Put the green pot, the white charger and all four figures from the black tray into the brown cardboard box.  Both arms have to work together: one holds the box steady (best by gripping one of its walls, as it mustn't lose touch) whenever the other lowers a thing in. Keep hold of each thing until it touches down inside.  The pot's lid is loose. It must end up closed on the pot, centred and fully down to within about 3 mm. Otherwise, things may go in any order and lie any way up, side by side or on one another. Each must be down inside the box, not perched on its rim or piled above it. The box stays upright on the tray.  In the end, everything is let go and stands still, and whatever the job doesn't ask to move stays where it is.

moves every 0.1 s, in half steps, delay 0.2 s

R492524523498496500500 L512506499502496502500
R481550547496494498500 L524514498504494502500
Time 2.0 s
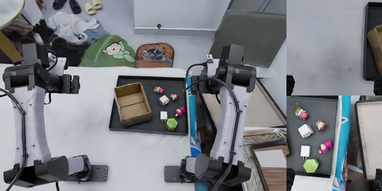C558 R562640343495589546600504503094 L428641341502587550600498499094

R459576573498466500500 L546526497506486502500
R440586592502442502500 L560524496514478503500
R448578586506424502500 L570528499522470502500
R453564575510410503500 L571532505528460502500
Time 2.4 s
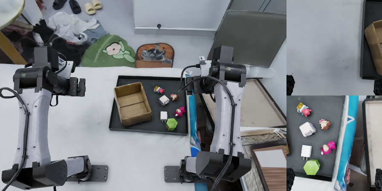C558 R558651349490591539599505514094 L437647339502588547600498499094

R456540559514404505493 L563532512534450500488
R455526547514398505493 L557530518542444497488
R460526537512396505490 L554536524546440499479
R464526533512396505493 L554540526548440501485
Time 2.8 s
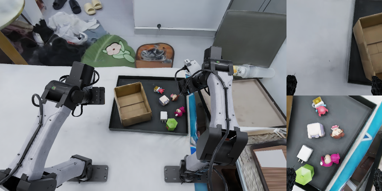C558 R552663357473591530584507554088 L453657337495584553600501508083

R461534521508394505491 L558544524550448499477
R457540511504394506494 L564552520550454499484
R461550513502402506491 L557562512540468499476
R467560514500410504493 L551564509532480502483
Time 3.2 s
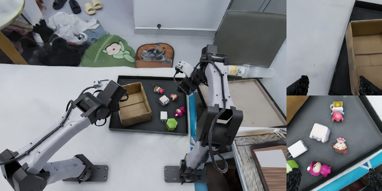C558 R550671364462591517548504588077 L466669337483575564597501524053

R469582512496432506488 L527556508524486502490
R471600510492450507491 L511548509516490503500
R474584500493470509495 L499532510514492503500
R478570496495482508500 L497524510512494503500
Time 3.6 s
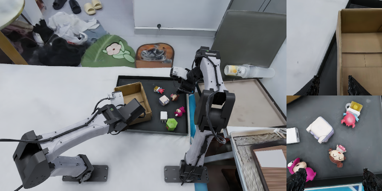C558 R549684368460591501514505599063 L474682336479569569596501528035

R481552487493490509500 L492520507510494505500
R481540485493494509500 L488520503507494508500
R490520497496498504500 L496506504504496502500
R497502508502500502500 L502494506504500496500
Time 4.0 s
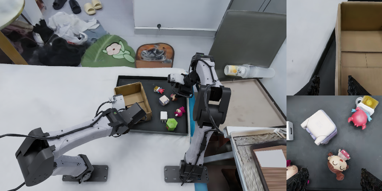C558 R548693368459591498508506599062 L474687337479568570596500529035

R497496508 L502488506504500496500
R494496502 L502490504
R494496498 L500490502
R494496496 L498490502
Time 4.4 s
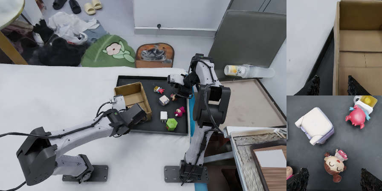C558 R548694369460592500508503600062 L475687337480568570596499529035

R494496494 L498490500
R494496494 L498490500
R494496494 L498490500
R494496494 L498490502
R494496494 L496490502
R494496494 L496490500
R494496494 L498490500
R494498494 L498490500
R493498492 L498490500
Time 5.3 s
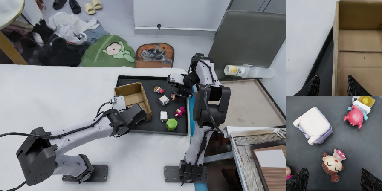C558 R548694370460592501508503600062 L475687337480568570596498529035

R493498492 L496490502
R494524494492504507500 L492506507502500504500
R492552495489510511500 L487522513503500508500
R494574494491510511500 L489534513503500508500
R493586492491510511500 L487540513501498508500
R494572496495508508500 L493536513
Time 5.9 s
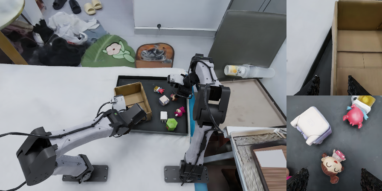C558 R548698369459591499510505599062 L475689338480568571596498529035

R494554504499506508500 L495532512502498504500
R494542500499506508500 L492530507500500506500
R493540492497506508500 L486532503499500508500
R496526494498502504500 L492520505500498504500
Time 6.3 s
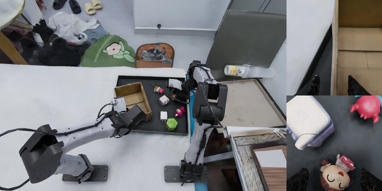C558 R548707369458591499511506599062 L475694339480568571596498529035

R500512502504500498500 L498514502500498500500
R500506504 L498514500
R502506500 L496514498
R502506494 L494514498
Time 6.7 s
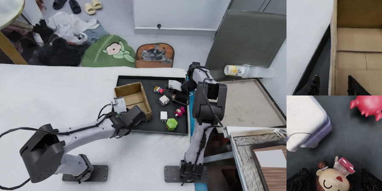C558 R548709370459591500511504599062 L475694339481567572596496529035

R501506492 L494514498
R501506492 L494514498
R499506490 L494514498
R501506490 L494514498
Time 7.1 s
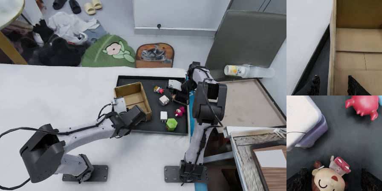C558 R548709371459591501511504599062 L476694340481567572596496529035

R501506490 L494514498
R501506490 L494512496
R501506490 L494512496496500504500
R499506490 L492512495496500504500
R499504492 L492512495496500504500
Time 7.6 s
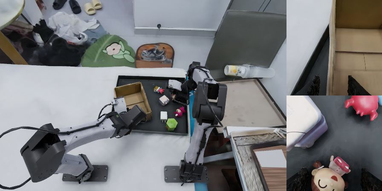C558 R548709370459591501511504599062 L476694340481567572596496529035

L492512495496500504500
L492512495496500504500
L492512495496500504500
L492512495494500504500
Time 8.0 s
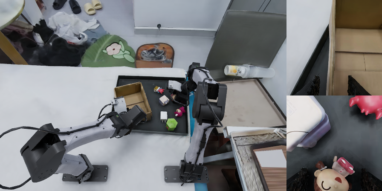C558 R548710370459591500511504599062 L476694340481566572596495529035

L492512495494500504500
L492512495494500504500
L492510495494500504500
L491510493494500504500
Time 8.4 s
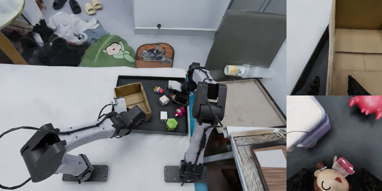C558 R548710370459591501511504599062 L476694340481566573596495529035

L491510493494500504500
L491510493494500504500
R500498498498500500495 L491512493494500506500
R502498498498500500495 L491510493494500504500
R502498496498500500489 L494510494494500504500
R500498496498500500489 L494510494494500504500
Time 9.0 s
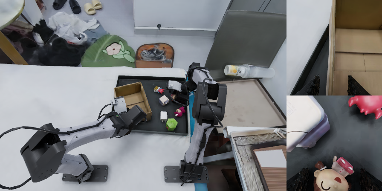C558 R548710370459591501512504599058 L476694340481566572596495529035

R500498496498500500489 L494510494494500504500
R500498496498500502489 L494510494496500504500
R500498496498498502489 L494510494496500504500
R500498496498498502489 L494510494496500504500
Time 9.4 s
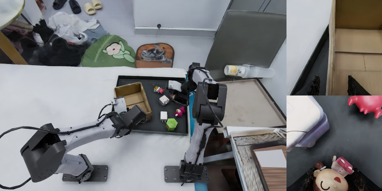C558 R548710370459591501512504599041 L476694340481566572596495529035

R500498496498498500489 L494510494496500504500
R500498496498498500489 L494510494496500504500
R500498496498498500495 L494510494496500504500
R500498496498498502495 L494510494496500504500
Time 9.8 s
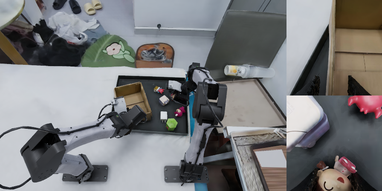C558 R548710370459591501512504599036 L476694340481566572596495529035

R490454501500500504495 L494514494
R480412507502502504505 L494520494
R450364499496504506500 L494520494
R424324501498506506500 L495518492494500504500
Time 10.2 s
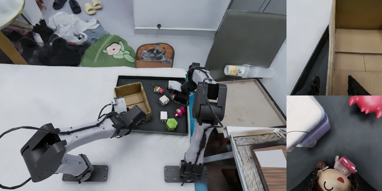C558 R548709369459591499513507599036 L476694340481566573595495529035

R383324486493508509500 L495514490492502505495
R355344468483510511500 L495508490492502505495
R333398455473508512500 L493508488492502505489
R321438456467508512500 L491508489490502507489
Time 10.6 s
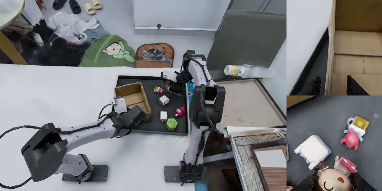C558 R533686371458591500514506599036 L476694341481565574595493530031

R323478460475502514500 L491508487490502507489
R328510470483496517500 L489510487491502509489
R364528469489492515500 L489508487491502509490
R392532473495492514500 L489508487491502509492
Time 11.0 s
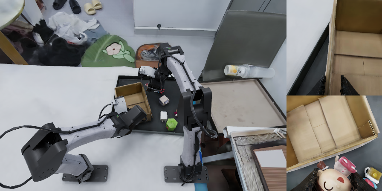C558 R505679363456589489510517598036 L477694341482565574595492530015

R426526477499492512500 L491508487490504507494
R447516484501494512500 L493508488490504507495
R470506496503496510500 L493508488490504507495
R488504503500498506500 L495508488490504505500
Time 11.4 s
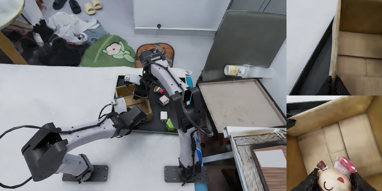C558 R493685356456588483505522598036 L476694341480565574595494530006

R493496509503498508500 L495508488490502503500
R491494509503498508500 L495508488490502503505
R491494509503498508500 L495508488492502503500
R489494509503498508500 L495508488492502503500
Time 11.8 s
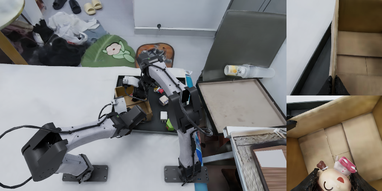C558 R492686355457588482505522597036 L476694341480565574595495530005

R491494509503498508500 L495508488492502503500
R488494507503498508500 L495508488490502503500
R489494509503498508500 L495508488492502503500
R488494507503498508500 L495508488492502503500
R491494509503498508500 L495508488490502503500
R491494509503498508500 L495508488490502503500
R491494509503498508500 L495508488492502503500
R488494507503498508500 L495508488492502503500
R488494507503498508500 L495508488490502503500
R466502502505494514500 L498504494496502502500
R446510496505492520500 L500500500500500500500
R433528489507492520500
R427536483507492520500
R437552486507494518500
R447560494507496516500
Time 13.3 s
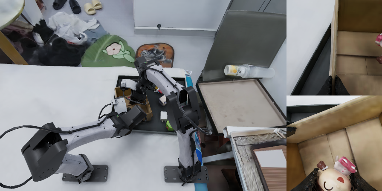C558 R487693352455587479501524597036 L476694341480565574595495530005

R460556503505498514500
R466550506505498512500
R471542510505498512500
R476544508503498510500
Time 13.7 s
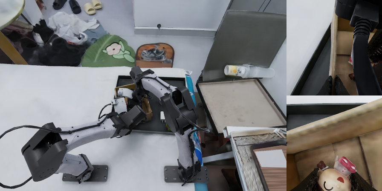C558 R483702348453586479499523597036 L476694341480565574595495530005

R478542508501498508500
R478540508501498508500
R484540503498498506500
R490542495496498506500
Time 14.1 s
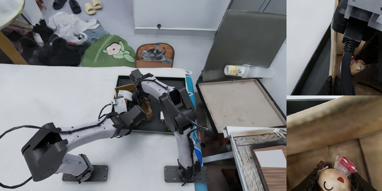C558 R483707349452586481499522598036 L476694341480565574595495530005

R496528494496500502500
R498514496498500500500
R498512496
R498514496
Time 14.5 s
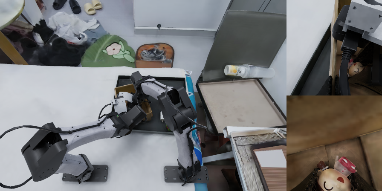C558 R483709348452586480499522598036 L476694341480565574595495530005

R498514496
R498514496
R498512496
R498512496
R498514496
R498512496
R498514496
R498514496
R498512496
R498512496
R498514496
R498506498500500500514
R500500500
R500502502502500500507
R501504508
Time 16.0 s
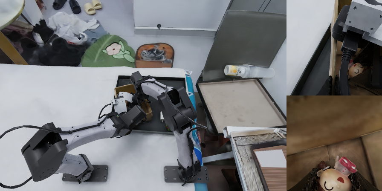C558 R483709347451585479499524597048 L476694341480565574595495530005

R501504508
R501504508
R501504508
R504464524508500499500
R507424542514500499500
R522376557514510497500
R536338564512520495500
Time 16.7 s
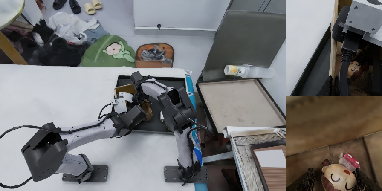C558 R483708348453586479499523597048 L476694341480565574595495530005

R579336573511536489500
R610346577513548483500
R642388584510558475506
R657422589508564471506
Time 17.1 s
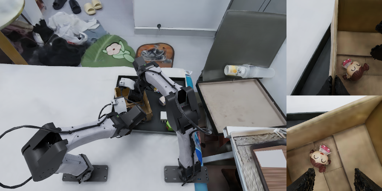C558 R490687361453588493513514598048 L476694341480565574595495530005

R660460605510564473508
R654484618514562477505
R625536604511548483508
R600584587505536488506
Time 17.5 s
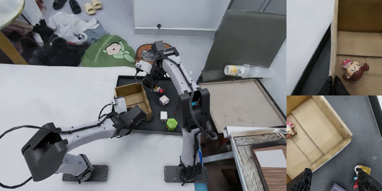C558 R513677377465593513546505589057 L476694341480565574595495530005

R560598556501522492500
R532594534500512494500
R516570523500506496500
R509552519
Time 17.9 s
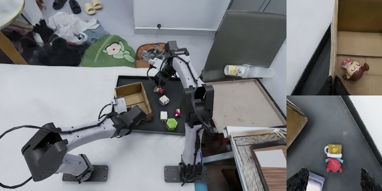C558 R525689383472595515558504581062 L476694341480565574595495530005

R499532510502500500500
R490516501500498502500
R488502507
R493498511
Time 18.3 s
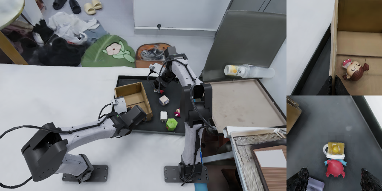C558 R526695382473595514559505581062 L476694341480565574595495530005

R493498511
R493500511
R493500511
R493498511
R493498511
R493498511
R493498511
R493498511
R493498511
R495500508
R494500506
R494500504
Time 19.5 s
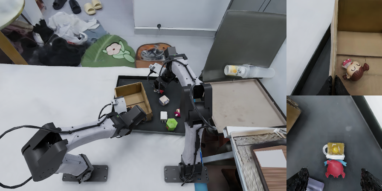C558 R526695383473595515559504581062 L476694341480565574595495530005

R494500502
R494500502
R496500502
R496500502
R496500502
R496500502
R496500502
R496500502
R496500502
hold
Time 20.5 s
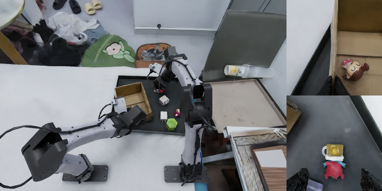C558 R525694383472595515559504581062 L476694341480565574595495530005

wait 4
R502536500498498500500
R504570498498494498500
R506588494496494498500
R509598487494496498500
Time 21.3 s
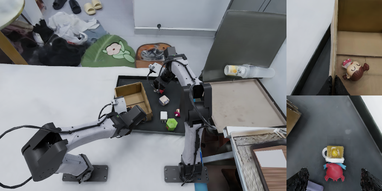C558 R525697384471594516558504581062 L476694341480565574595495530005

R507576489
R508556493
R508544493
R509542487498496498500
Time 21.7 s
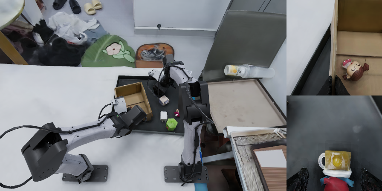C558 R525709383472595513558506581062 L476694341480565574595495530005

R507522489500498498500
R504502496502500500500
R503502492
R505504490
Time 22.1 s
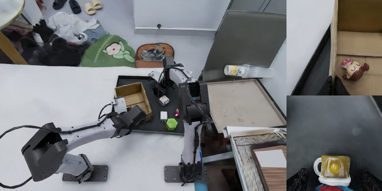C558 R525710384471594515558504582062 L476694341480565574595495530005

R505504488
R505504488
R505504488
R505504488
R505504488
R505504488
R505504488
R505504488
R505504488
R505502488
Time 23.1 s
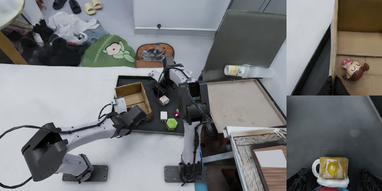C558 R525710384471594516558504582062 L476694341480565574595495530005

R505504488
R505502488
R505502488496500498495
R505504488496500498495
R505504488496500498489
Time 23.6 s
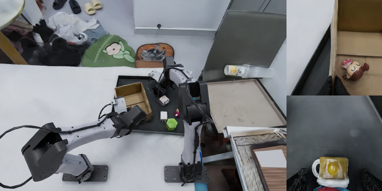C558 R525710384471594516558504582061 L476694341480565574595495530005

R505502488496500498489
R505502488496500498489
R505502488496500498489
R505502488496500498489
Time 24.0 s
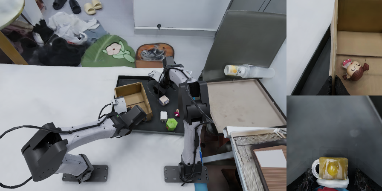C558 R525710384471594516558503582046 L476694341480565574595495530005

R505502488496500498489
R505502488496500498489
R505502490498500498489
R505500490498500498495
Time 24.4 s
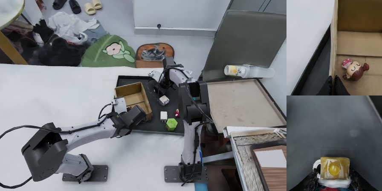C558 R525710384471594517558503582037 L476694341480565574595495530005

R503500492498500498495
R497460490496500500495
R489422487496500502505
R466368474495500508500
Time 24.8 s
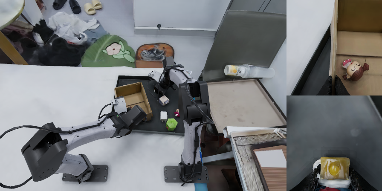C558 R525710384471594517558503582037 L476694341480565574595495530005

R442318474499502512500
R400302469505502520500
R373312455506504524500
R354382440502500524500
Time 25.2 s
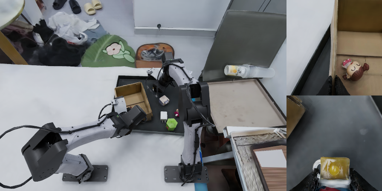C558 R518694380468594513557508582037 L476694341480565574595495530005

R348440440500498522500
R368486453499496516500
R391510463499496512500
R425516485501498510500
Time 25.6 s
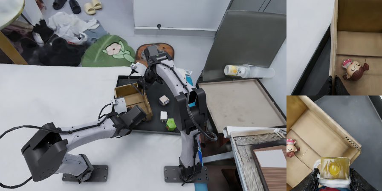C558 R495684369461592508551515585037 L476694341480565574595495530005

R446518498503500508500
R471502512506502506500
R487488519508504503500
R492484523510504503500
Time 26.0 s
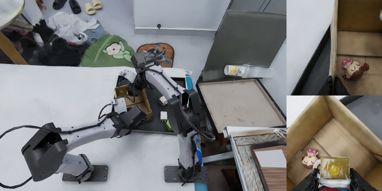C558 R487687364459591505549517585037 L476694341480565574595495530005

R492484523510504503500
R492484523510504503500
R492484523510504503500
R492484523510504503500
R494484522510504503500
R493484521508502501500
R495486518508502501500
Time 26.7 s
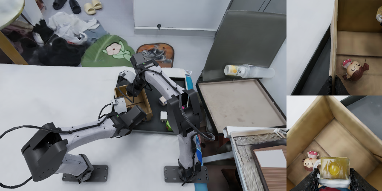C558 R486687364459591506550517585037 L476694341480565574595495530005

R495486516508502501500
R495486516508502501500
R495486516508502501500
R495486516508502501500
R495486516508502501500
R495486516508502501500
R495486514506502502500
R495488510
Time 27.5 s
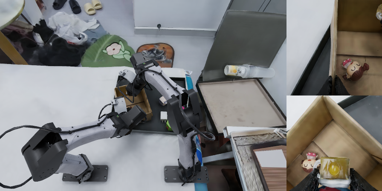C558 R486687365459591507550516585037 L476694341480565574595495530005

R495488508
R495488508
R495488508
R495488508
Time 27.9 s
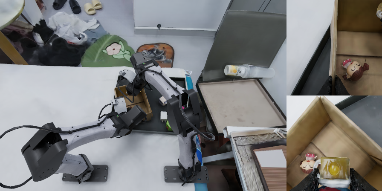C558 R486687366459591508551516585037 L476694341480565574595495530005

R497488508
R497488508
R495488508
R495488508
R495488508
R476504506502498504500
R456520505502498506500
R442546502503500508500
R440572500501500508500
R456596497496502504500
R470602498494502502500
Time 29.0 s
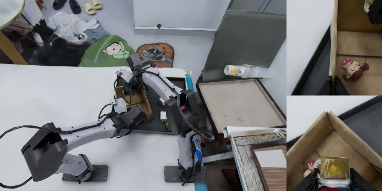C558 R480688365456589511549514586037 L476694341480565574595495530005

R482584501
R486566503
R488554503
R490552501
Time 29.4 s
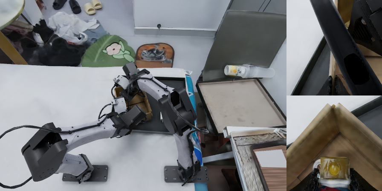C558 R477700365456589510551516585037 L476694341480565574595495530005

R492554499
R494558496
R499560490494498498500
R505562484492498497500
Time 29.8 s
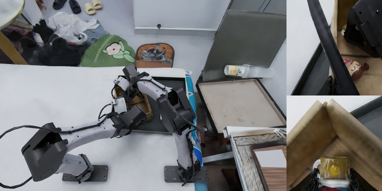C558 R476704366455588512551515585037 L476694341480565574595495530005

R507550481492500497500
R505536484494500498500
R503528488
R501524490
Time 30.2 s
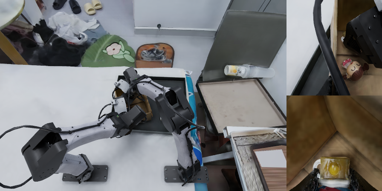C558 R477708365455589510551516585037 L476694341480565574595495530005

R499518492
R499518492
R499518490
R499520490
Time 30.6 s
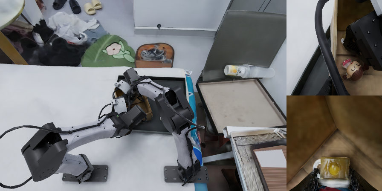C558 R477709365455589511551516585037 L476694341480565574595495530005

R499520490
R499520490
R501520490
R501520490
R501520490
R501520490
R501520490
R499518490
R499516492
R498512494
R498510496
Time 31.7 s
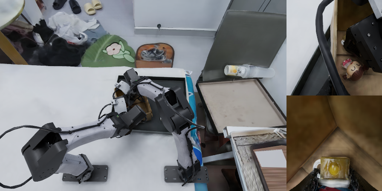C558 R477710364456589510551516584037 L476694341480565574595495530005

R498510496
R498512496
R498510496
R498510496
R498510496
R498510496
R498510496
R498510496
R498510496
R498508496
R498508496
R498508496
R498508496
R498506496
R498506496
R500506496
R500506496
R500506496
R500506496
R500504498498500500514
R500500500500500500500
R502498502500500500507
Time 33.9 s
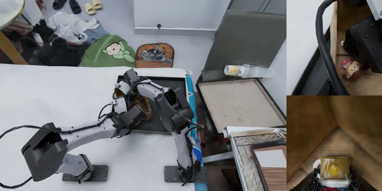C558 R477710364455589509551517584041 L476694341480565574595495530005

R506500506
R506500506
R506500506
R506500506
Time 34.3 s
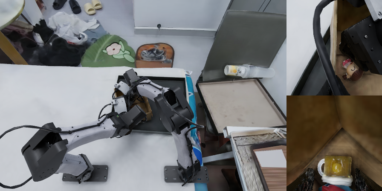C558 R476710363454588509550518585049 L476694341480565574595495530005

R515446521510502497500
R522392535518502499500
R548348523516510495500
R569310509515516491500
R614316468511524481500
R646336434506528476500
R672376404500532470504
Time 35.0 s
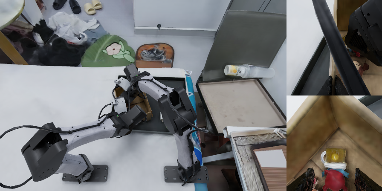C558 R481695364457590511553515583049 L476694341480565574595495530005

R687418389494534466500
R693454388491532463507
R693470392491528463505
R687486397492528464506
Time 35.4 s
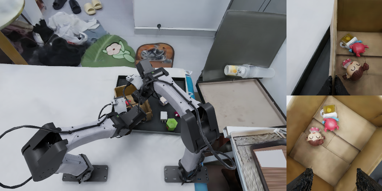C558 R503681350470594515565509575054 L476694341480565574595495530005

R680496401492526466500
R651512427500524474506
R627524449505522480500
R586526470507514485500
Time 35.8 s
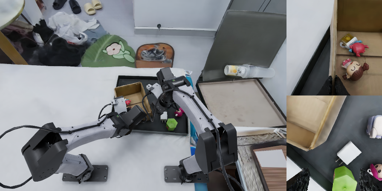C558 R527684337484598511578505563061 L476694341480565574595495530005

R557522488511510489500
R536518496511504491500
R528518494507502491500
R516508495506502496500
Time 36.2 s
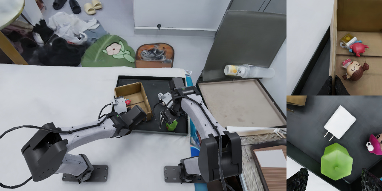C558 R536693331489599506582505557063 L476694341480565574595495530005

R506502496502502498500
R506496498
R510494497
R510490497
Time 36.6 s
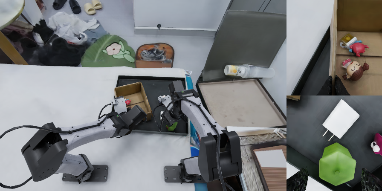C558 R536696331490599505582505557063 L476694341480565574595495530005

R510488497
R510488497
R510488497
R510488497
R510488495
R510488497
R508488497
R508488497
R506488498
R506488498
R506488498
R508488497
R508488497
R506490498
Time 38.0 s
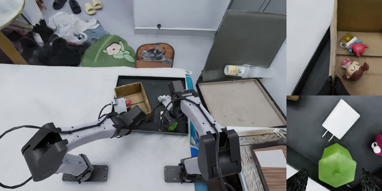C558 R536696331490599506582505557063 L476694341480565574595495530005

R506494498
R506494498
R506494498
R506494498
R506494498
R506494498
R506494498
R504496496
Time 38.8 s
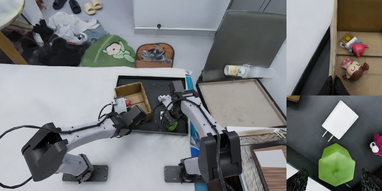C558 R536695331490599507582504557063 L476694341480565574595495530005

R504498496
R504500496
R502500496
R502500496
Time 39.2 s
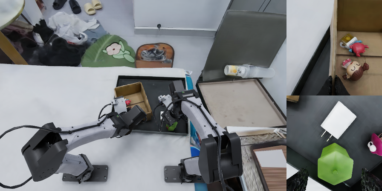C558 R537695331490599508582504557063 L476694341480565574595495530005

R502500496
R502500496
R502500496
R502500496
R502500496
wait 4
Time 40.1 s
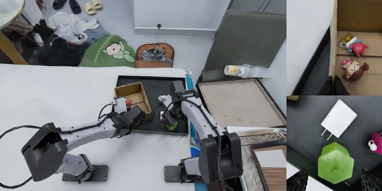C558 R537695331490599507582504557063 L476694341480565574595495530005

R506528502498504502500
R512554503496506502500
R510570505498506502500
R503572516
R498560522506502504500
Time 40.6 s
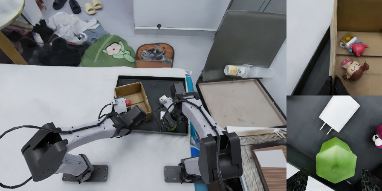C558 R539700328491600504584505554063 L476694341480565574595495530005

R498550524506502504500
R497542520504502504500
R497540512500500502500
R493524515502498502500
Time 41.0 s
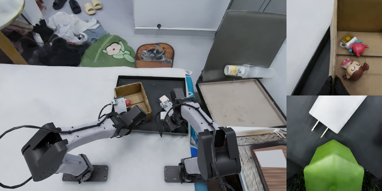C558 R540707328491600505584505554063 L476694341480565574595495530005

R489508519508498501500
R489502521508498501500
R491504517506498502500
R491504515
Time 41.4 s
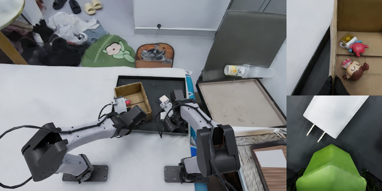C558 R540709329491599505584504554063 L476694341480565574595495530005

R491504513
R491504513
R491504513
R491504513
R491504513
R493504511
R494504506
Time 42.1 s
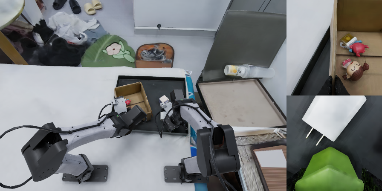C558 R539709330491599507584504554063 L476694341480565574595495530005

R496504502
R498506500
R498506500
R498506500
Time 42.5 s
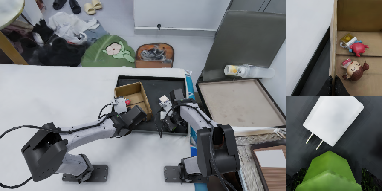C558 R539709331491599509584503554063 L476694341480565574595495530005

R500506498
R500506498
R498506498
R500506498
R500506498
R500506498
R500506498498500500495
R500506498498500500495
R500506498498500500489
R500506498498500500489
R500506498498500500489
R500506496496500500489
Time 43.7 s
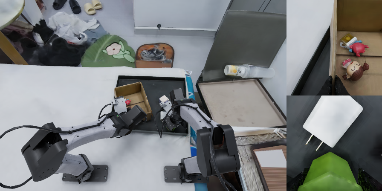C558 R539709331491599509584503554050 L476694341480565574595495530005

R500506496496500500489
R500504496498500500489
R500504496498500500495
R500504496498500500495
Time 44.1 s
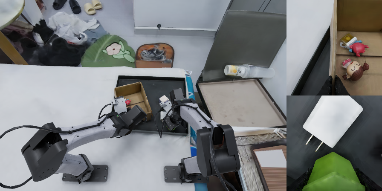C558 R539709331491599509584503554048 L476694341480565574595495530005

R496472498496500500495
R492438501496498500505
R477394512494494496500
R463360519492490495500
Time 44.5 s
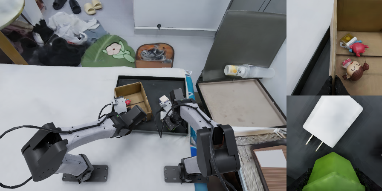C558 R539708330491599507584504554048 L476694341480565574595495530005

R432354533492480495500
R414372534487474493500
R384408536484454495500
R366430539484440497500
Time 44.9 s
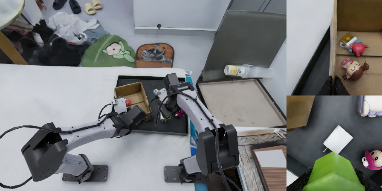C558 R527686341489599510577502564048 L476694341480565574595495530005

R363462548488428499500
R365482553490420501500
R389506550496424502500
R407516547502430506500
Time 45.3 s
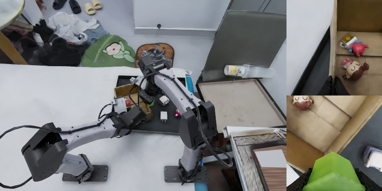C558 R503679352489599503553503585048 L476694341480565574595495530005

R446520524500450504500
R467516514498468504500
R486504501498484502500
R496492494498494502500
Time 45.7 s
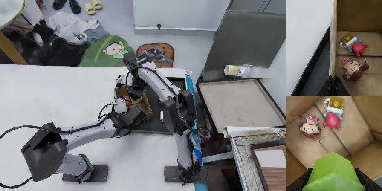C558 R493685359489599499530504595048 L476694341480565574595495530005

R498486496
R496486496
R496486494
R496486494
R496486496
R496486496
R496486496
R496486494
R496486496
R498486496
R496486496
R496486496
R496486496
R492514495498466504500
R485542491496436506500
R492570495496416506500
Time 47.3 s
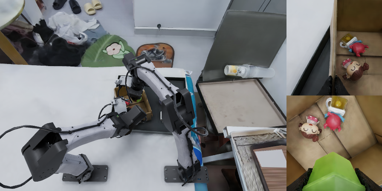C558 R493686358489599498526505596048 L476694341480565574595495530005

R502596498498410504500
R508598499498426504500
R508584499498444504500
R505560508500466506500
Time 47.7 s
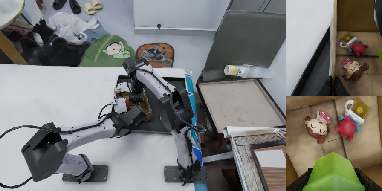C558 R493697356490599491487507599048 L476694341480565574595495530005

R503548510502480506500
R503544508500490504500
R504544506498494504500
R508546499
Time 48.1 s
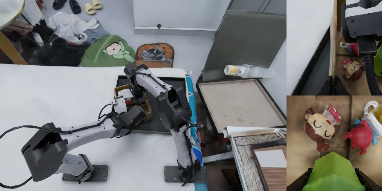C558 R494704356490599491473506596048 L476694341480565574595495530005

R513548491494498500500
R510534493498500498500
R504522500502500498500
R506522498
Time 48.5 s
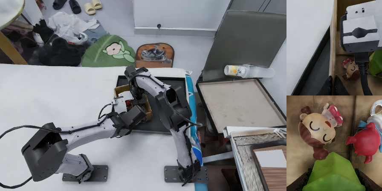C558 R494707356489599492472505596048 L476694341480565574595495530005

R506522500
R508522499
R508522499
R508522499
R508522499
R508522499
R508522499
R508522499
R508522499
R508522499
R508522499
R508522499
R504510500500500498514
R500500500
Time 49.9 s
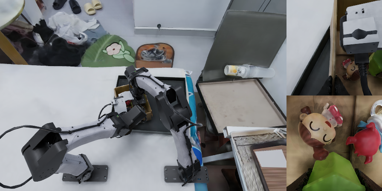C558 R494707356489599492472505596048 L476694341480565574595495530005

R500500500500500500512
hold
hold
hold
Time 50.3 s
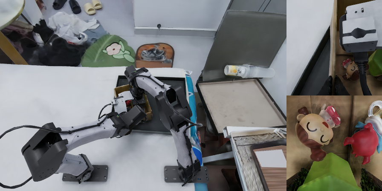C558 R494708357489599493472504596063 L476694341480565574595495530005

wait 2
R498448504504514500500
R495398508506528498500
R503370510506554494500
R512360505505578488500
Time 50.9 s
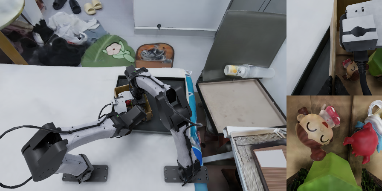C558 R493705357489599493476504597063 L476694341480565574595495530005

R550376493501584482500
R580384490500584478500
R622408474500538476500
R654426461498496476500
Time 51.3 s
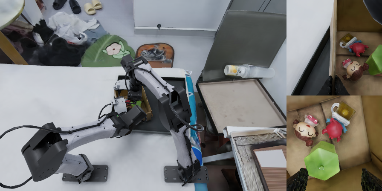C558 R493689360493600499509502600063 L476694341480565574595495530005

R689448451492458478500
R703466444487432479500
R701488448481422479500
R695500450475418480500
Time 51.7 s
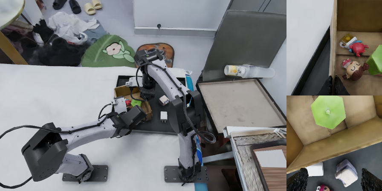C558 R517681356501600496504504600063 L476694341480565574595495530005

R668520468479436483500
R645534480483454485500
R601536485489470489500
R566534491497482492500
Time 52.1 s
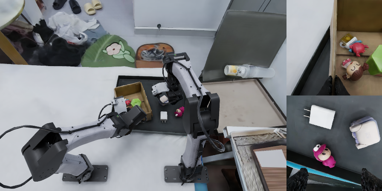C558 R545685351510598485478517596063 L476694341480565574595495530005

R537530487498488494500
R525524482498494496500
R515520487
R507520491500500498500
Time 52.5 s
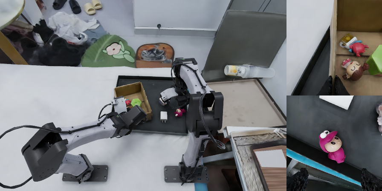C558 R551692350512597482472521593063 L476694341480565574595495530005

R508510495
R508502497
R508500493
R507498491
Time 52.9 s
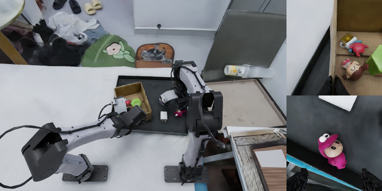C558 R551694350512598482471521594063 L476694341480565574595495530005

R509498489
R509498489
R509498489
R509498489
R509498489
R509498489
R507498489
R507498491
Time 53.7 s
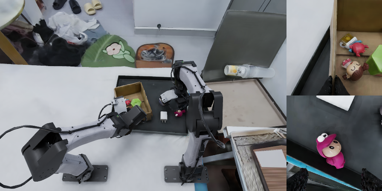C558 R551695350512598482471521594063 L476694341480565574595495530005

R506496494
R506494496
R506494496
R506494496
R506494496
R506494496
R506494496
R506494496
R506494496
R506494498
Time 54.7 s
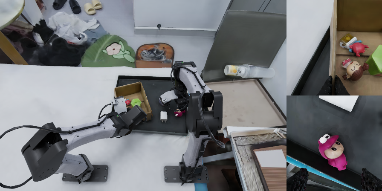C558 R552695349513597481471522593063 L476694341480565574595495530005

R504494498
R502494498
R502494498
R500494498
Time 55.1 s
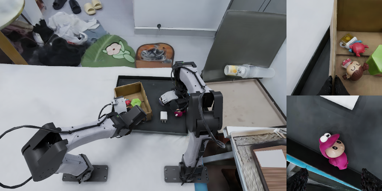C558 R552695349513597481472522593063 L476694341480565574595495530005

R508516497
R514540499
R514558499
R509564507506500500500
R503558512508498499500
R501550514508498499500
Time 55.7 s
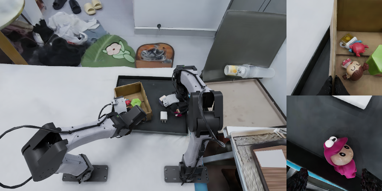C558 R554702346513597479473524593063 L476694341480565574595495530005

R501542512
R500538506502498500500
R496528506
R491518511500496502500
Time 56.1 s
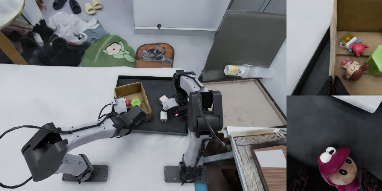C558 R555708345514597481473523594063 L476694341480565574595495530005

R491516511
R491514509
R492514507
R492514507
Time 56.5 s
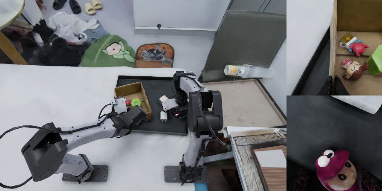C558 R555708346514597482473522594063 L476694341480565574595495530005

R492514507
R492514507
R492514507
R492514507
R494512506
R494506506
R494504506
R496504506
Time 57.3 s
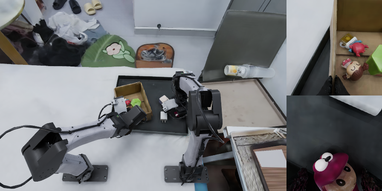C558 R555709346514597481472523593063 L476694341480565574595495530005

R496504506
R496504506
R496504506
R496504506
R496504506
R496504506
R496502506
R496502506
R496504506
R496504506
R496504506
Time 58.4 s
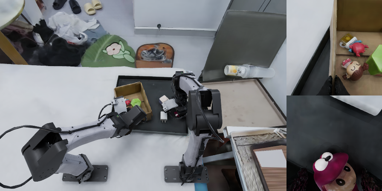C558 R555709346514597480472523593063 L476694341480565574595495530005

R496504506502500500495
R496504506502500500495
R496502504502500500489
R496502502502500500489
R498502498500500500489
R500500494498502500489
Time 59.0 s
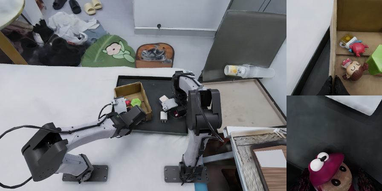C558 R554710347514597482471521593050 L476694341480565574595495530005

R499500492498502500489
R501498490496502500489
R501498488496502500495
R501498488496502500495
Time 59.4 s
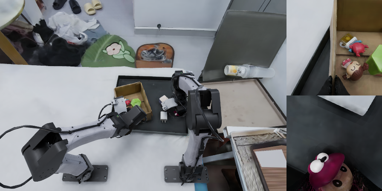C558 R554710348514598483471521593044 L476694341480565574595495530005

R492464497498508502495
R482430505500514506505
R461398513499536510500
R444382508495556516500
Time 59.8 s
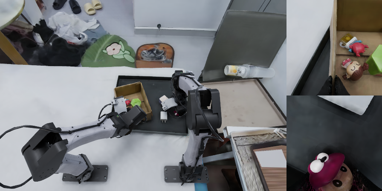C558 R554708350514598484472519594044 L476694341480565574595495530005

R428392497489576521500
R419410486484588523500
R415430482482596523500
R415438486484602523500
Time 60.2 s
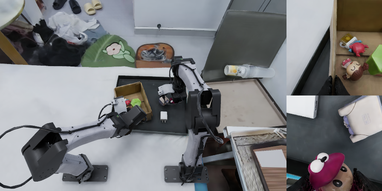C558 R544692359502599489497511599044 L476694341480565574595495530005

R416442498490606523500
R414444510493608521500
R413448518495608520500
R411452520493608519500
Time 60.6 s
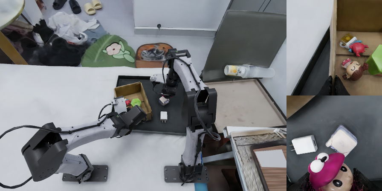C558 R531684362488599491539513591044 L476694341480565574595495530005

R413456512487610517500
R412458508483610515500
R410464498479604515500
R407468490477598514500
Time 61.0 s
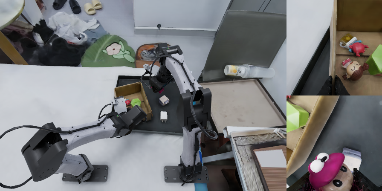C558 R516679367479598498576517563044 L476694341480565574595495530005

R408498472477576510500
R409522458476556506500
R430520451482536503500
R452512449490524501500
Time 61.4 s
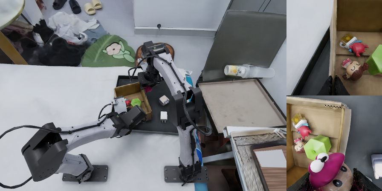C558 R501679366476597497592524531044 L476694341480565574595495530005

R475508460494516500500
R486502465496510500500
R496496474496506500500
R502498478494504500500
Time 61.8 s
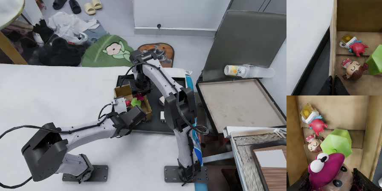C558 R494686359479597491594523524044 L476694341480565574595495530005

R507494483496504500500
R507492483496504500500
R505490486
R505490486
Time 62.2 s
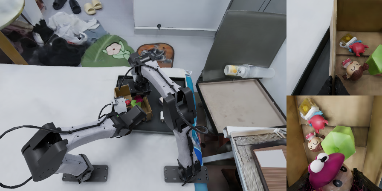C558 R494687358479597489594523524044 L476694341480565574595495530005

R505490486
R505490486
R505490486
R505490486
R505488488
R503486490
R503486490
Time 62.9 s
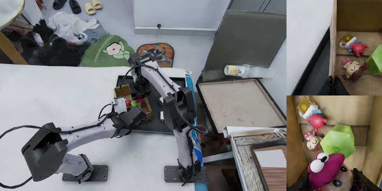C558 R494687357480597489594523524044 L476694341480565574595495530005

R503484490
R503484490
R505482460490510499500
R509480431481514493500
R509514421475516482500
R509540425474514474500
R506552443484512477500
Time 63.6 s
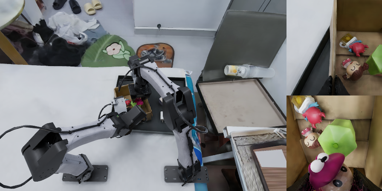C558 R494690352483597482596520519044 L476694341480565574595495530005

R507564457488512477500
R508564475495510482500
R505554492501506488500
R506542500505506492500
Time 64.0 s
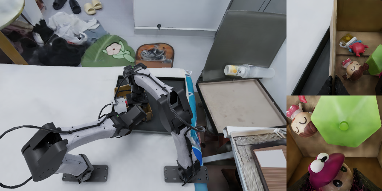C558 R493699344492596474598513515044 L476694341480565574595495530005

R504534504506504494500
R504532504506504496500
R504534504504504496500
R510534497502504494500
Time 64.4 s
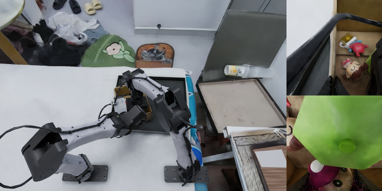C558 R492705343493597475598511515044 L476694341480565574595495530005

R514534493499504492500
R509528491498500494500
R500522496498498498500
R500518498
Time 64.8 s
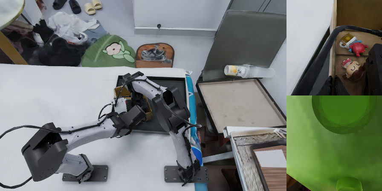C558 R493709343493597475598511515044 L476694341480565574595495530005

R500518498
R502518498
R502518498
R502518498
R502518498
R502518498
R502516498
R502516496
R502516496
R502516496
R502516496
R502516496
R502508498498500498514
R500500500500500500500
R502496500500500500506
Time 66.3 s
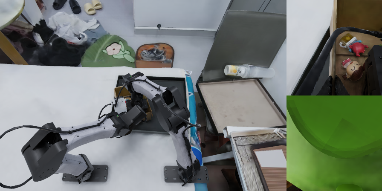C558 R492710343493597475598511515048 L476695341480565574595495530005

R508494499
R508494499
R508494499
R508492499
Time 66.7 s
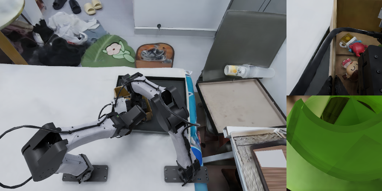C558 R492710343493597475598511516055 L476695341480565574595495530005

R506494500
R507440512505498508500
R508386524509496515500
R503336546514486533500
R498296564520478551500
R536292582535472546500
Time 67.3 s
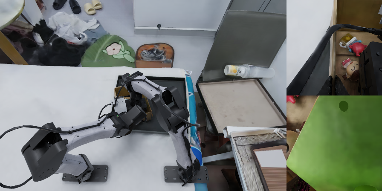C558 R491705347490597477597515519055 L476695341480565574595495530005

R568300588549466535500
R615338572559458510505
R644372560568454493505
R660416547571456483507
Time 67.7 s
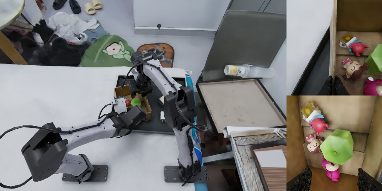C558 R498683364473596494590527535057 L476695341480565574595495530005

R662448551575460479505
R634488547563474482506
R603516543551486486500
R562522532538492493500
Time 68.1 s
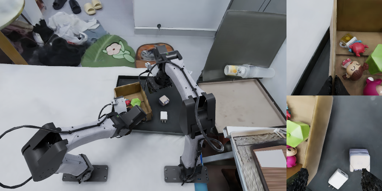C558 R523681366481597512583510555065 L476695341480565574595495530005

R536512524530496498500
R520498523524498500500
R513494519518500501500
R505490510510502501500
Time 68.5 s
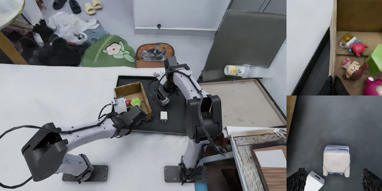C558 R530695365484598514581505558066 L476695341480565574595495530005

R498494500504502502500
R498490500
R500488502
R502484504
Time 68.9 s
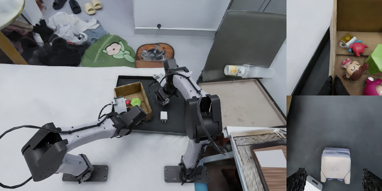C558 R530697365484598515581504559066 L476695341480565574595495530005

R502484504
R502482506
R502482506
R502482506
R502482506
R502482506
R502482506
R502482506
R502484504
R502484504
R509484511510506503500
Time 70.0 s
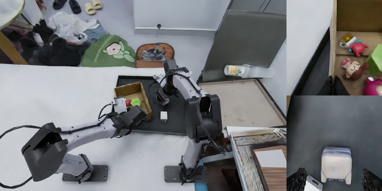C558 R530697365484598514581505559066 L476695341480565574595495530005

R515486519516512505500
R513514513512510503500
R515536509506510502500
R511534511504506502500
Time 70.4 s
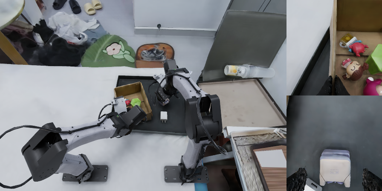C558 R530699365484597517582504557066 L476695341480565574595495530005

R509528513504504502500
R509530509
R510538501498504500500
R502538494494500498500
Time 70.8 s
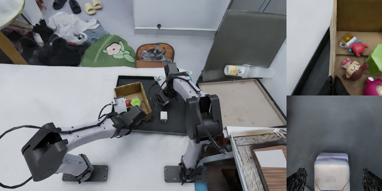C558 R531702366483596520583503556066 L476695341480565574595495530005

R495532492494496498500
R496524494494496498500
R498520494496496498500
R498518494
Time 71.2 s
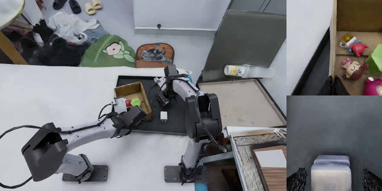C558 R531705366483597519583503556066 L476695341480565574595495530005

R498516494
R498516494
R498516494
R498516494
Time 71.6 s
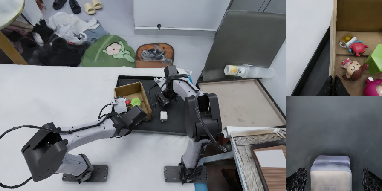C558 R531705366483597519583503556066 L476695341480565574595495530005

R498516494
R498516494
R498514494
R498510496
R498504498
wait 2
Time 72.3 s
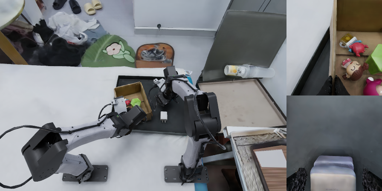C558 R530707365484597517583504556066 L476695341480565574595495530005

R500500500500500500495
R500500500500500500495
R500500500500500500489
R500500500500500500489
R500500500500500500489
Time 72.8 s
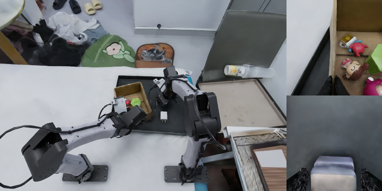C558 R530707365484597517583504556059 L476695341480565574595495530005

R500500500500500500489
R500500500500500500489
R500500500500500500489
R500500500500500500489
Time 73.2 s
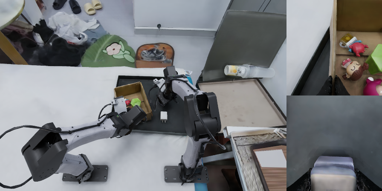C558 R530707365484597517583504556044 L476695341480565574595495530005

R502500500500500500495
R500500500500500500495
R500454500502504500495
R498408502502508500505
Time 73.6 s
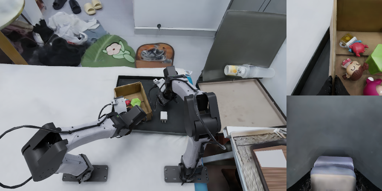C558 R530707365484597517583504556043 L476695341480565574595495530005

R480358495500520500500
R463314491502532500500
R429322481500548500500
R408348468494560498500
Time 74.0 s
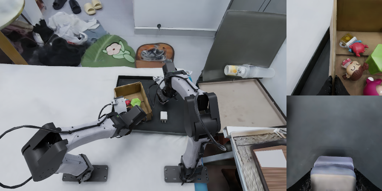C558 R527696367485597518585503553043 L476695341480565574595495530005

R382396472494556498500
R371436483494550498500
R386488506496538500500
R408514526502528500500
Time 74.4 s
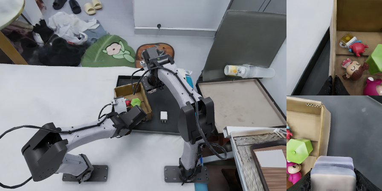C558 R504675367487596523592504538043 L476695341480565574595495530005

R448518528504522500500
R472508528506516500500
R493502515502510500500
R496500504500504502500
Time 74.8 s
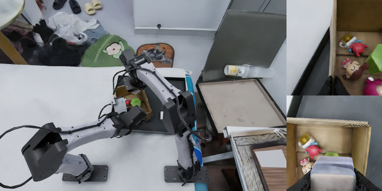C558 R491682368490597520595503531043 L476695341480565574595495530005

R498494502
R498492502
R498492502
R498492502
R498492502
R498492502
R498492502
R498492502
R498492502
R498492502
R498492502
R498492502
R498492502
R483500521506506504500
R469506542512510505500
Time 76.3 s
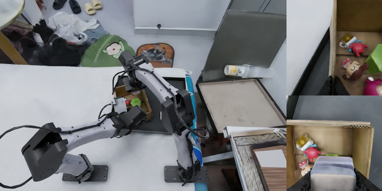C558 R491683368491598520595503530043 L476695341480565574595495530005

R467548544508510501500
R471586538504508498500
R484594527502506494500
R493588519502504494500
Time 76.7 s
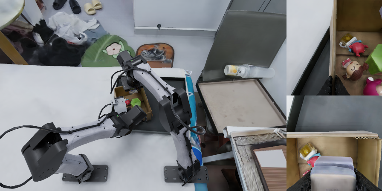C558 R486689373489597522596504527043 L476695341480565574595495530005

R497566516504502496500
R497548516506502498500
R499540516506502498500
R499540512506502498500
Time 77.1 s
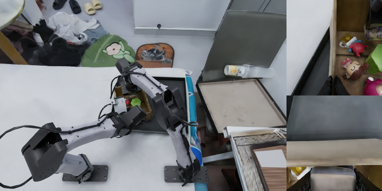C558 R485700374491597521597504526043 L476695341480565574595495530005

R506544502502502494500
R512546495499502492500
R510538495499500492500
R508532495500498494500
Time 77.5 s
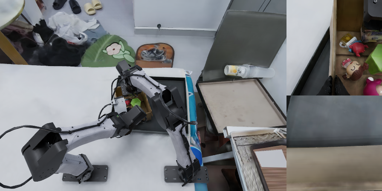C558 R485704374490597522597504525043 L476695341480565574595495530005

R506522500
R504518500
R504514500
R506514500
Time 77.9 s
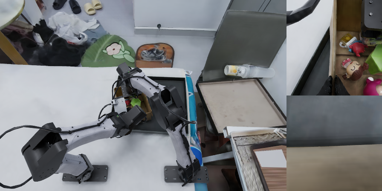C558 R485707374490597522597504525043 L476695341480565574595495530005

R506514500500498494500
R506514498498498494500
R506514498498498494500
R506514498498498494500
R506514498498498494500
R506514498500498494500
R506514498500498494500
R506514498
R506512498
R504506500500500498514
R500500500
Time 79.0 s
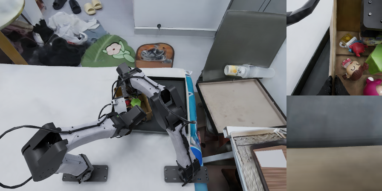C558 R485707374491597522597504525043 L476695341480565574595495530005

R500500500500500500507
hold
hold
hold
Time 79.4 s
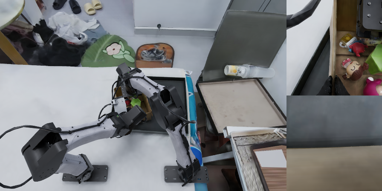C558 R485707374491597522597503525055 L476695341480565574595495530005

hold
R500446502502502506500
R498394502505504510500
R515346491509510507500
R533310478512518505500
R578322442510528501500
R615346418508538499500
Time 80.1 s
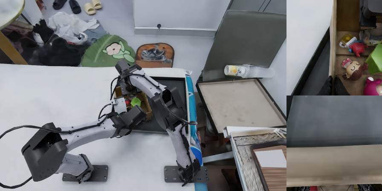C558 R485697374490597523597504524055 L476695341480565574595495530005

R642394406510534499500
R656438407512528499500
R661476421514522501500
R650490436519520507500
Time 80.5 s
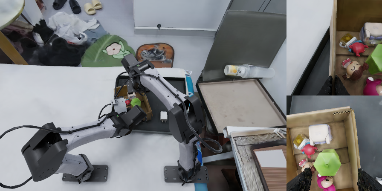C558 R502679359494596527599503511055 L476695341480565574595495530005

R625508457523518508500
R604522473525516510500
R565532489521510509500
R538534499517506507500
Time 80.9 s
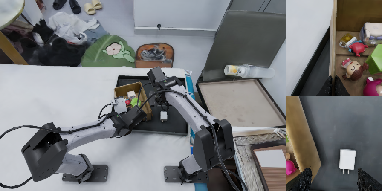C558 R526684347498595531600502499055 L476695341480565574595495530005

R511530507510502505500
R504532504504500504500
R502520504
R500516502502502502500
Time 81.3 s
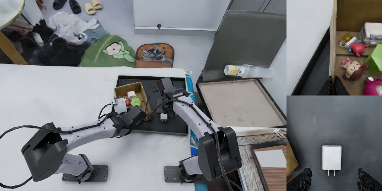C558 R531693345499595531600502496055 L476695341480565574595495530005

R500508502
hold
hold
hold
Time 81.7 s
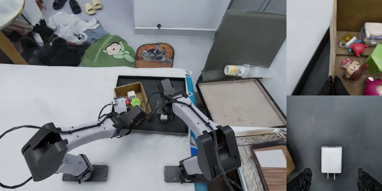C558 R531695345500595531600502496055 L476695341480565574595495530005

hold
hold
R500496502
R500494502
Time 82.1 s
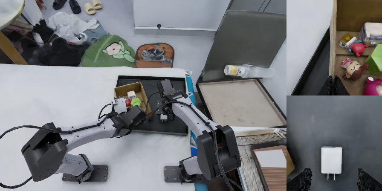C558 R531696345500595531600502496055 L476695341480565574595495530005

R500494500
R498514506504502504500
R495534510506504506500
R495552510506504504500
R493558513506504504500
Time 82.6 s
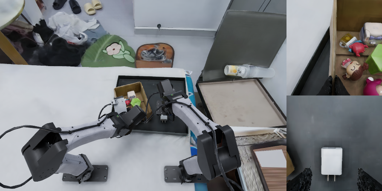C558 R531698345499595532600502496055 L476695341480565574595495530005

R493550515506502504500
R493538517506502504500
R495528512504502504500
R496528506502502502500
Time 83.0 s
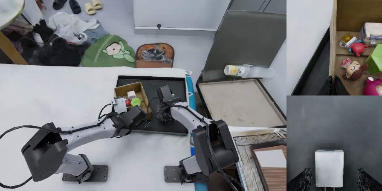C558 R531707344500595532600502494055 L476695341480565574595495530005

R496522500498500500500
R496514500498498498500
R494504502
R494500502
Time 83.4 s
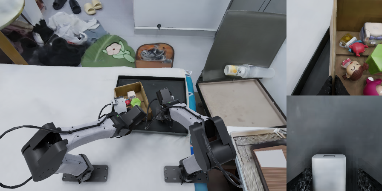C558 R531711345500595532600502494055 L476695341480565574595495530005

R494500502
R496500502
R496500502
R496500502
R496500502
R496500502
R496500502
R496498502
R498498504
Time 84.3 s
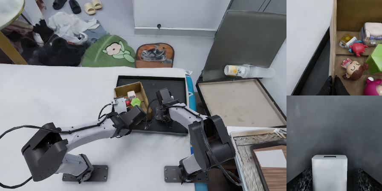C558 R531711344500595531600502495055 L476695341480565574595495530005

R500496504
R500496504
R500496504
R500496504502500500495
R500496504502500500495
R500496504502500500489
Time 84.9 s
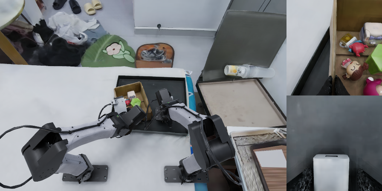C558 R531711344500595531600502495053 L476695341480565574595495530005

R500496504502500500489
R500496504502500500489
R500496504500500500489
R500498502500500500489
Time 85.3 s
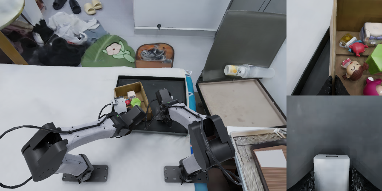C558 R530711344500595532600502495038 L476695341480565574595495530005

R500498502500500500489
R500496502500500500495
R500496502500500500495
R496458506502498502495
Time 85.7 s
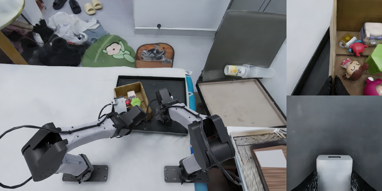C558 R530711344500595532600502495035 L476695341480565574595495530005

R491418511502496504505
R477370516502492504500
R465336514500488504500
R437352518494478502500
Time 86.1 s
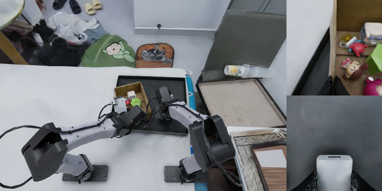C558 R529704347499595533600503495035 L476695341480565574595495530005

R419384520484472499500
R396432531480468495500
R381468542478466494500
R377498543481468493500
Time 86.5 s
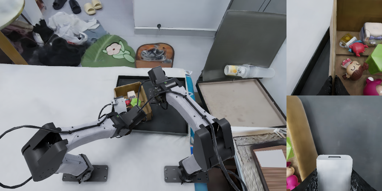C558 R515680358493593537600505507035 L476695341480565574595495530005

R377508545486470497500
R398516537492478501500
R416518534496482502500
R445520520496488502500
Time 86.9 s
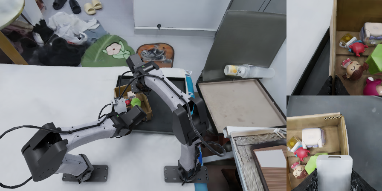C558 R494681369490594532598503522035 L476695341480565574595495530005

R459516515498490502500
R484520501494494500500
R498522494494498498500
R502514494
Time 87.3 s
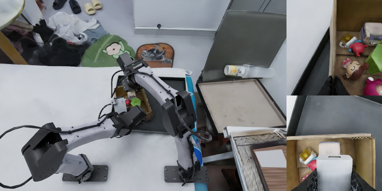C558 R488685371490595530597503525035 L476695341480565574595495530005

R502512494
R502512494
R502512494
R500512494
R500510494
R500506496
R500506496
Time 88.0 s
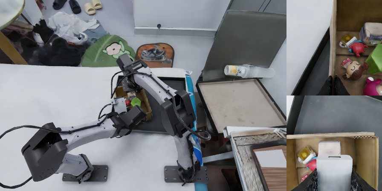C558 R488686371490595530597502525035 L476695341480565574595495530005

R500506496
R498506496
R498506498
R498504498
R498504498
R500504498
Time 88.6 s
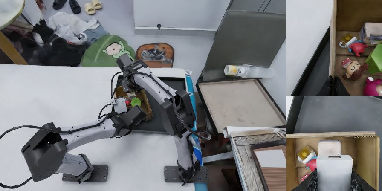C558 R488686371490595529597503525035 L475695341480565574595495530005

R500504498
R498504498
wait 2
R486522505498492500500
R477544510496486502500
R475554510496486502500
R479554509498490502500
R484540507500494502500
R487530509504496504500
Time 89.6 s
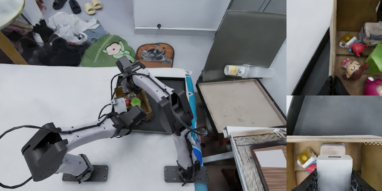C558 R486693371489596526596503529035 L475695341480565574595495530005

R487528509504496504500
R488530507
R492526501
R496526494500496500500
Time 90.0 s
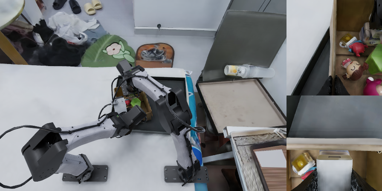C558 R485698372488595527595503530035 L475695341480565574595495530005

R500518496500498498500
R502518498502500498500
R502518498
R502516498
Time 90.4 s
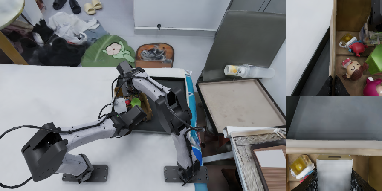C558 R485699372487595528595504531035 L476695341480565574595495530005

R500516498
R502516498
R502518498
R500518498
R500516498
R500516498
R502516498
R502516498
R500516498
R500516498
R502516498
R500508498500500498514
R500500500
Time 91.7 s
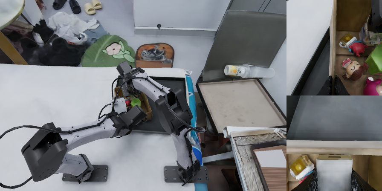C558 R485699372488595529595503531035 L476695341480565574595495530005

R500498500500500500507
hold
hold
hold
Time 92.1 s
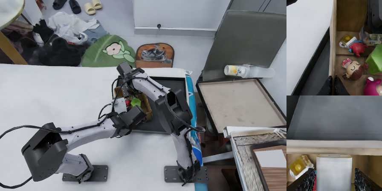C558 R485699372488595529595503531047 L476695341480565574595495530005

hold
R501432492506478504500
R503366484513456509500
R538342435515444511500 L500500500500500500526
R571328395519440515500 L500500500500500500526
R595350395517460513500 L500500500500500500516
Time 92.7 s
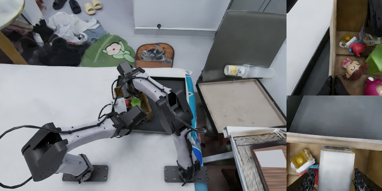C558 R485693369483595527589503545047 L475694341480565574595495530015

R593386419511480507500
R552454462504492500500 L481464489494502506500
R525512478495496492500 L464426478489504513500
R511526483491498493500 L458396477496504506500
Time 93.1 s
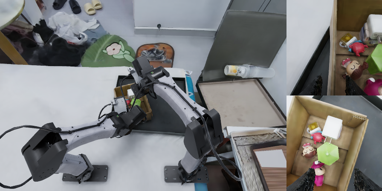C558 R499670357473590534582503557047 L476695341480565573595495531030

R507516491496500494500 L459372487510500495500
R508508493 L468412494512498497500
R506508494 L476456500508498505500
R506508494 L484480505507498508500
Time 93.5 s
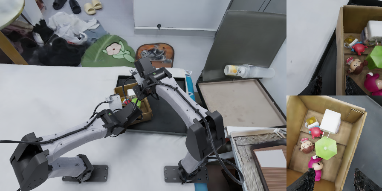C558 R499672356474591532582503557047 L471682337483567572595492530030

R506508494 L489480509506498506500
R506508494 L491480511508498505500
R506508494 L491480511508498505500
R506508494 L491480511508498505500
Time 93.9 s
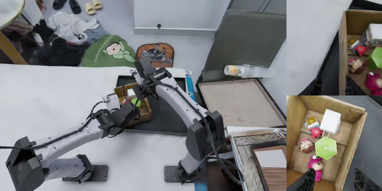C558 R499673356474591532582503557047 L471682336482568571595494530030

R506506496 L491480511508498505500
R504504498 L491480511508498505500
R504502498 L491480511508498505500
R504502498 L491480511508498505500
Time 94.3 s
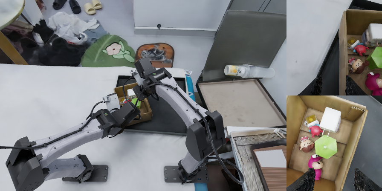C558 R500673356474591532582503557047 L471682336482568571595494529030

R504502498 L491480511508498505500
R504502498 L491480511508498505500
R504502498 L493482509508498503500
L496484506506498502500
L498486506
L500486506
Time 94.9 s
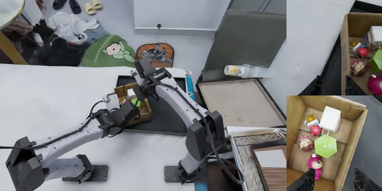C558 R500673355475592531582503557047 L470681337480566572595496530030

L500488504
L500486504
L500488504
L500488504
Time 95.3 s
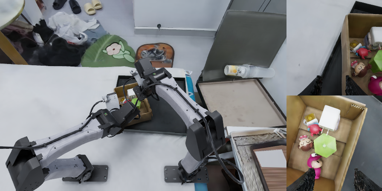C558 R500673355475592531582503557047 L469681337480566572595496530030

L500488506
L500488506
L502488506
L502486504
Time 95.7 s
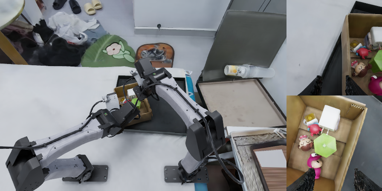C558 R500674355475592531582503557047 L469681337480566572595496530030

L502488504
L502488504
L502488506
L502488506
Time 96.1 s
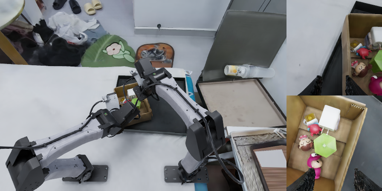C558 R500674355475592531582503557047 L469681337480566572595496530030

L502486506
L502488504
L502488504
L502488506
L502488506
L502488506
done
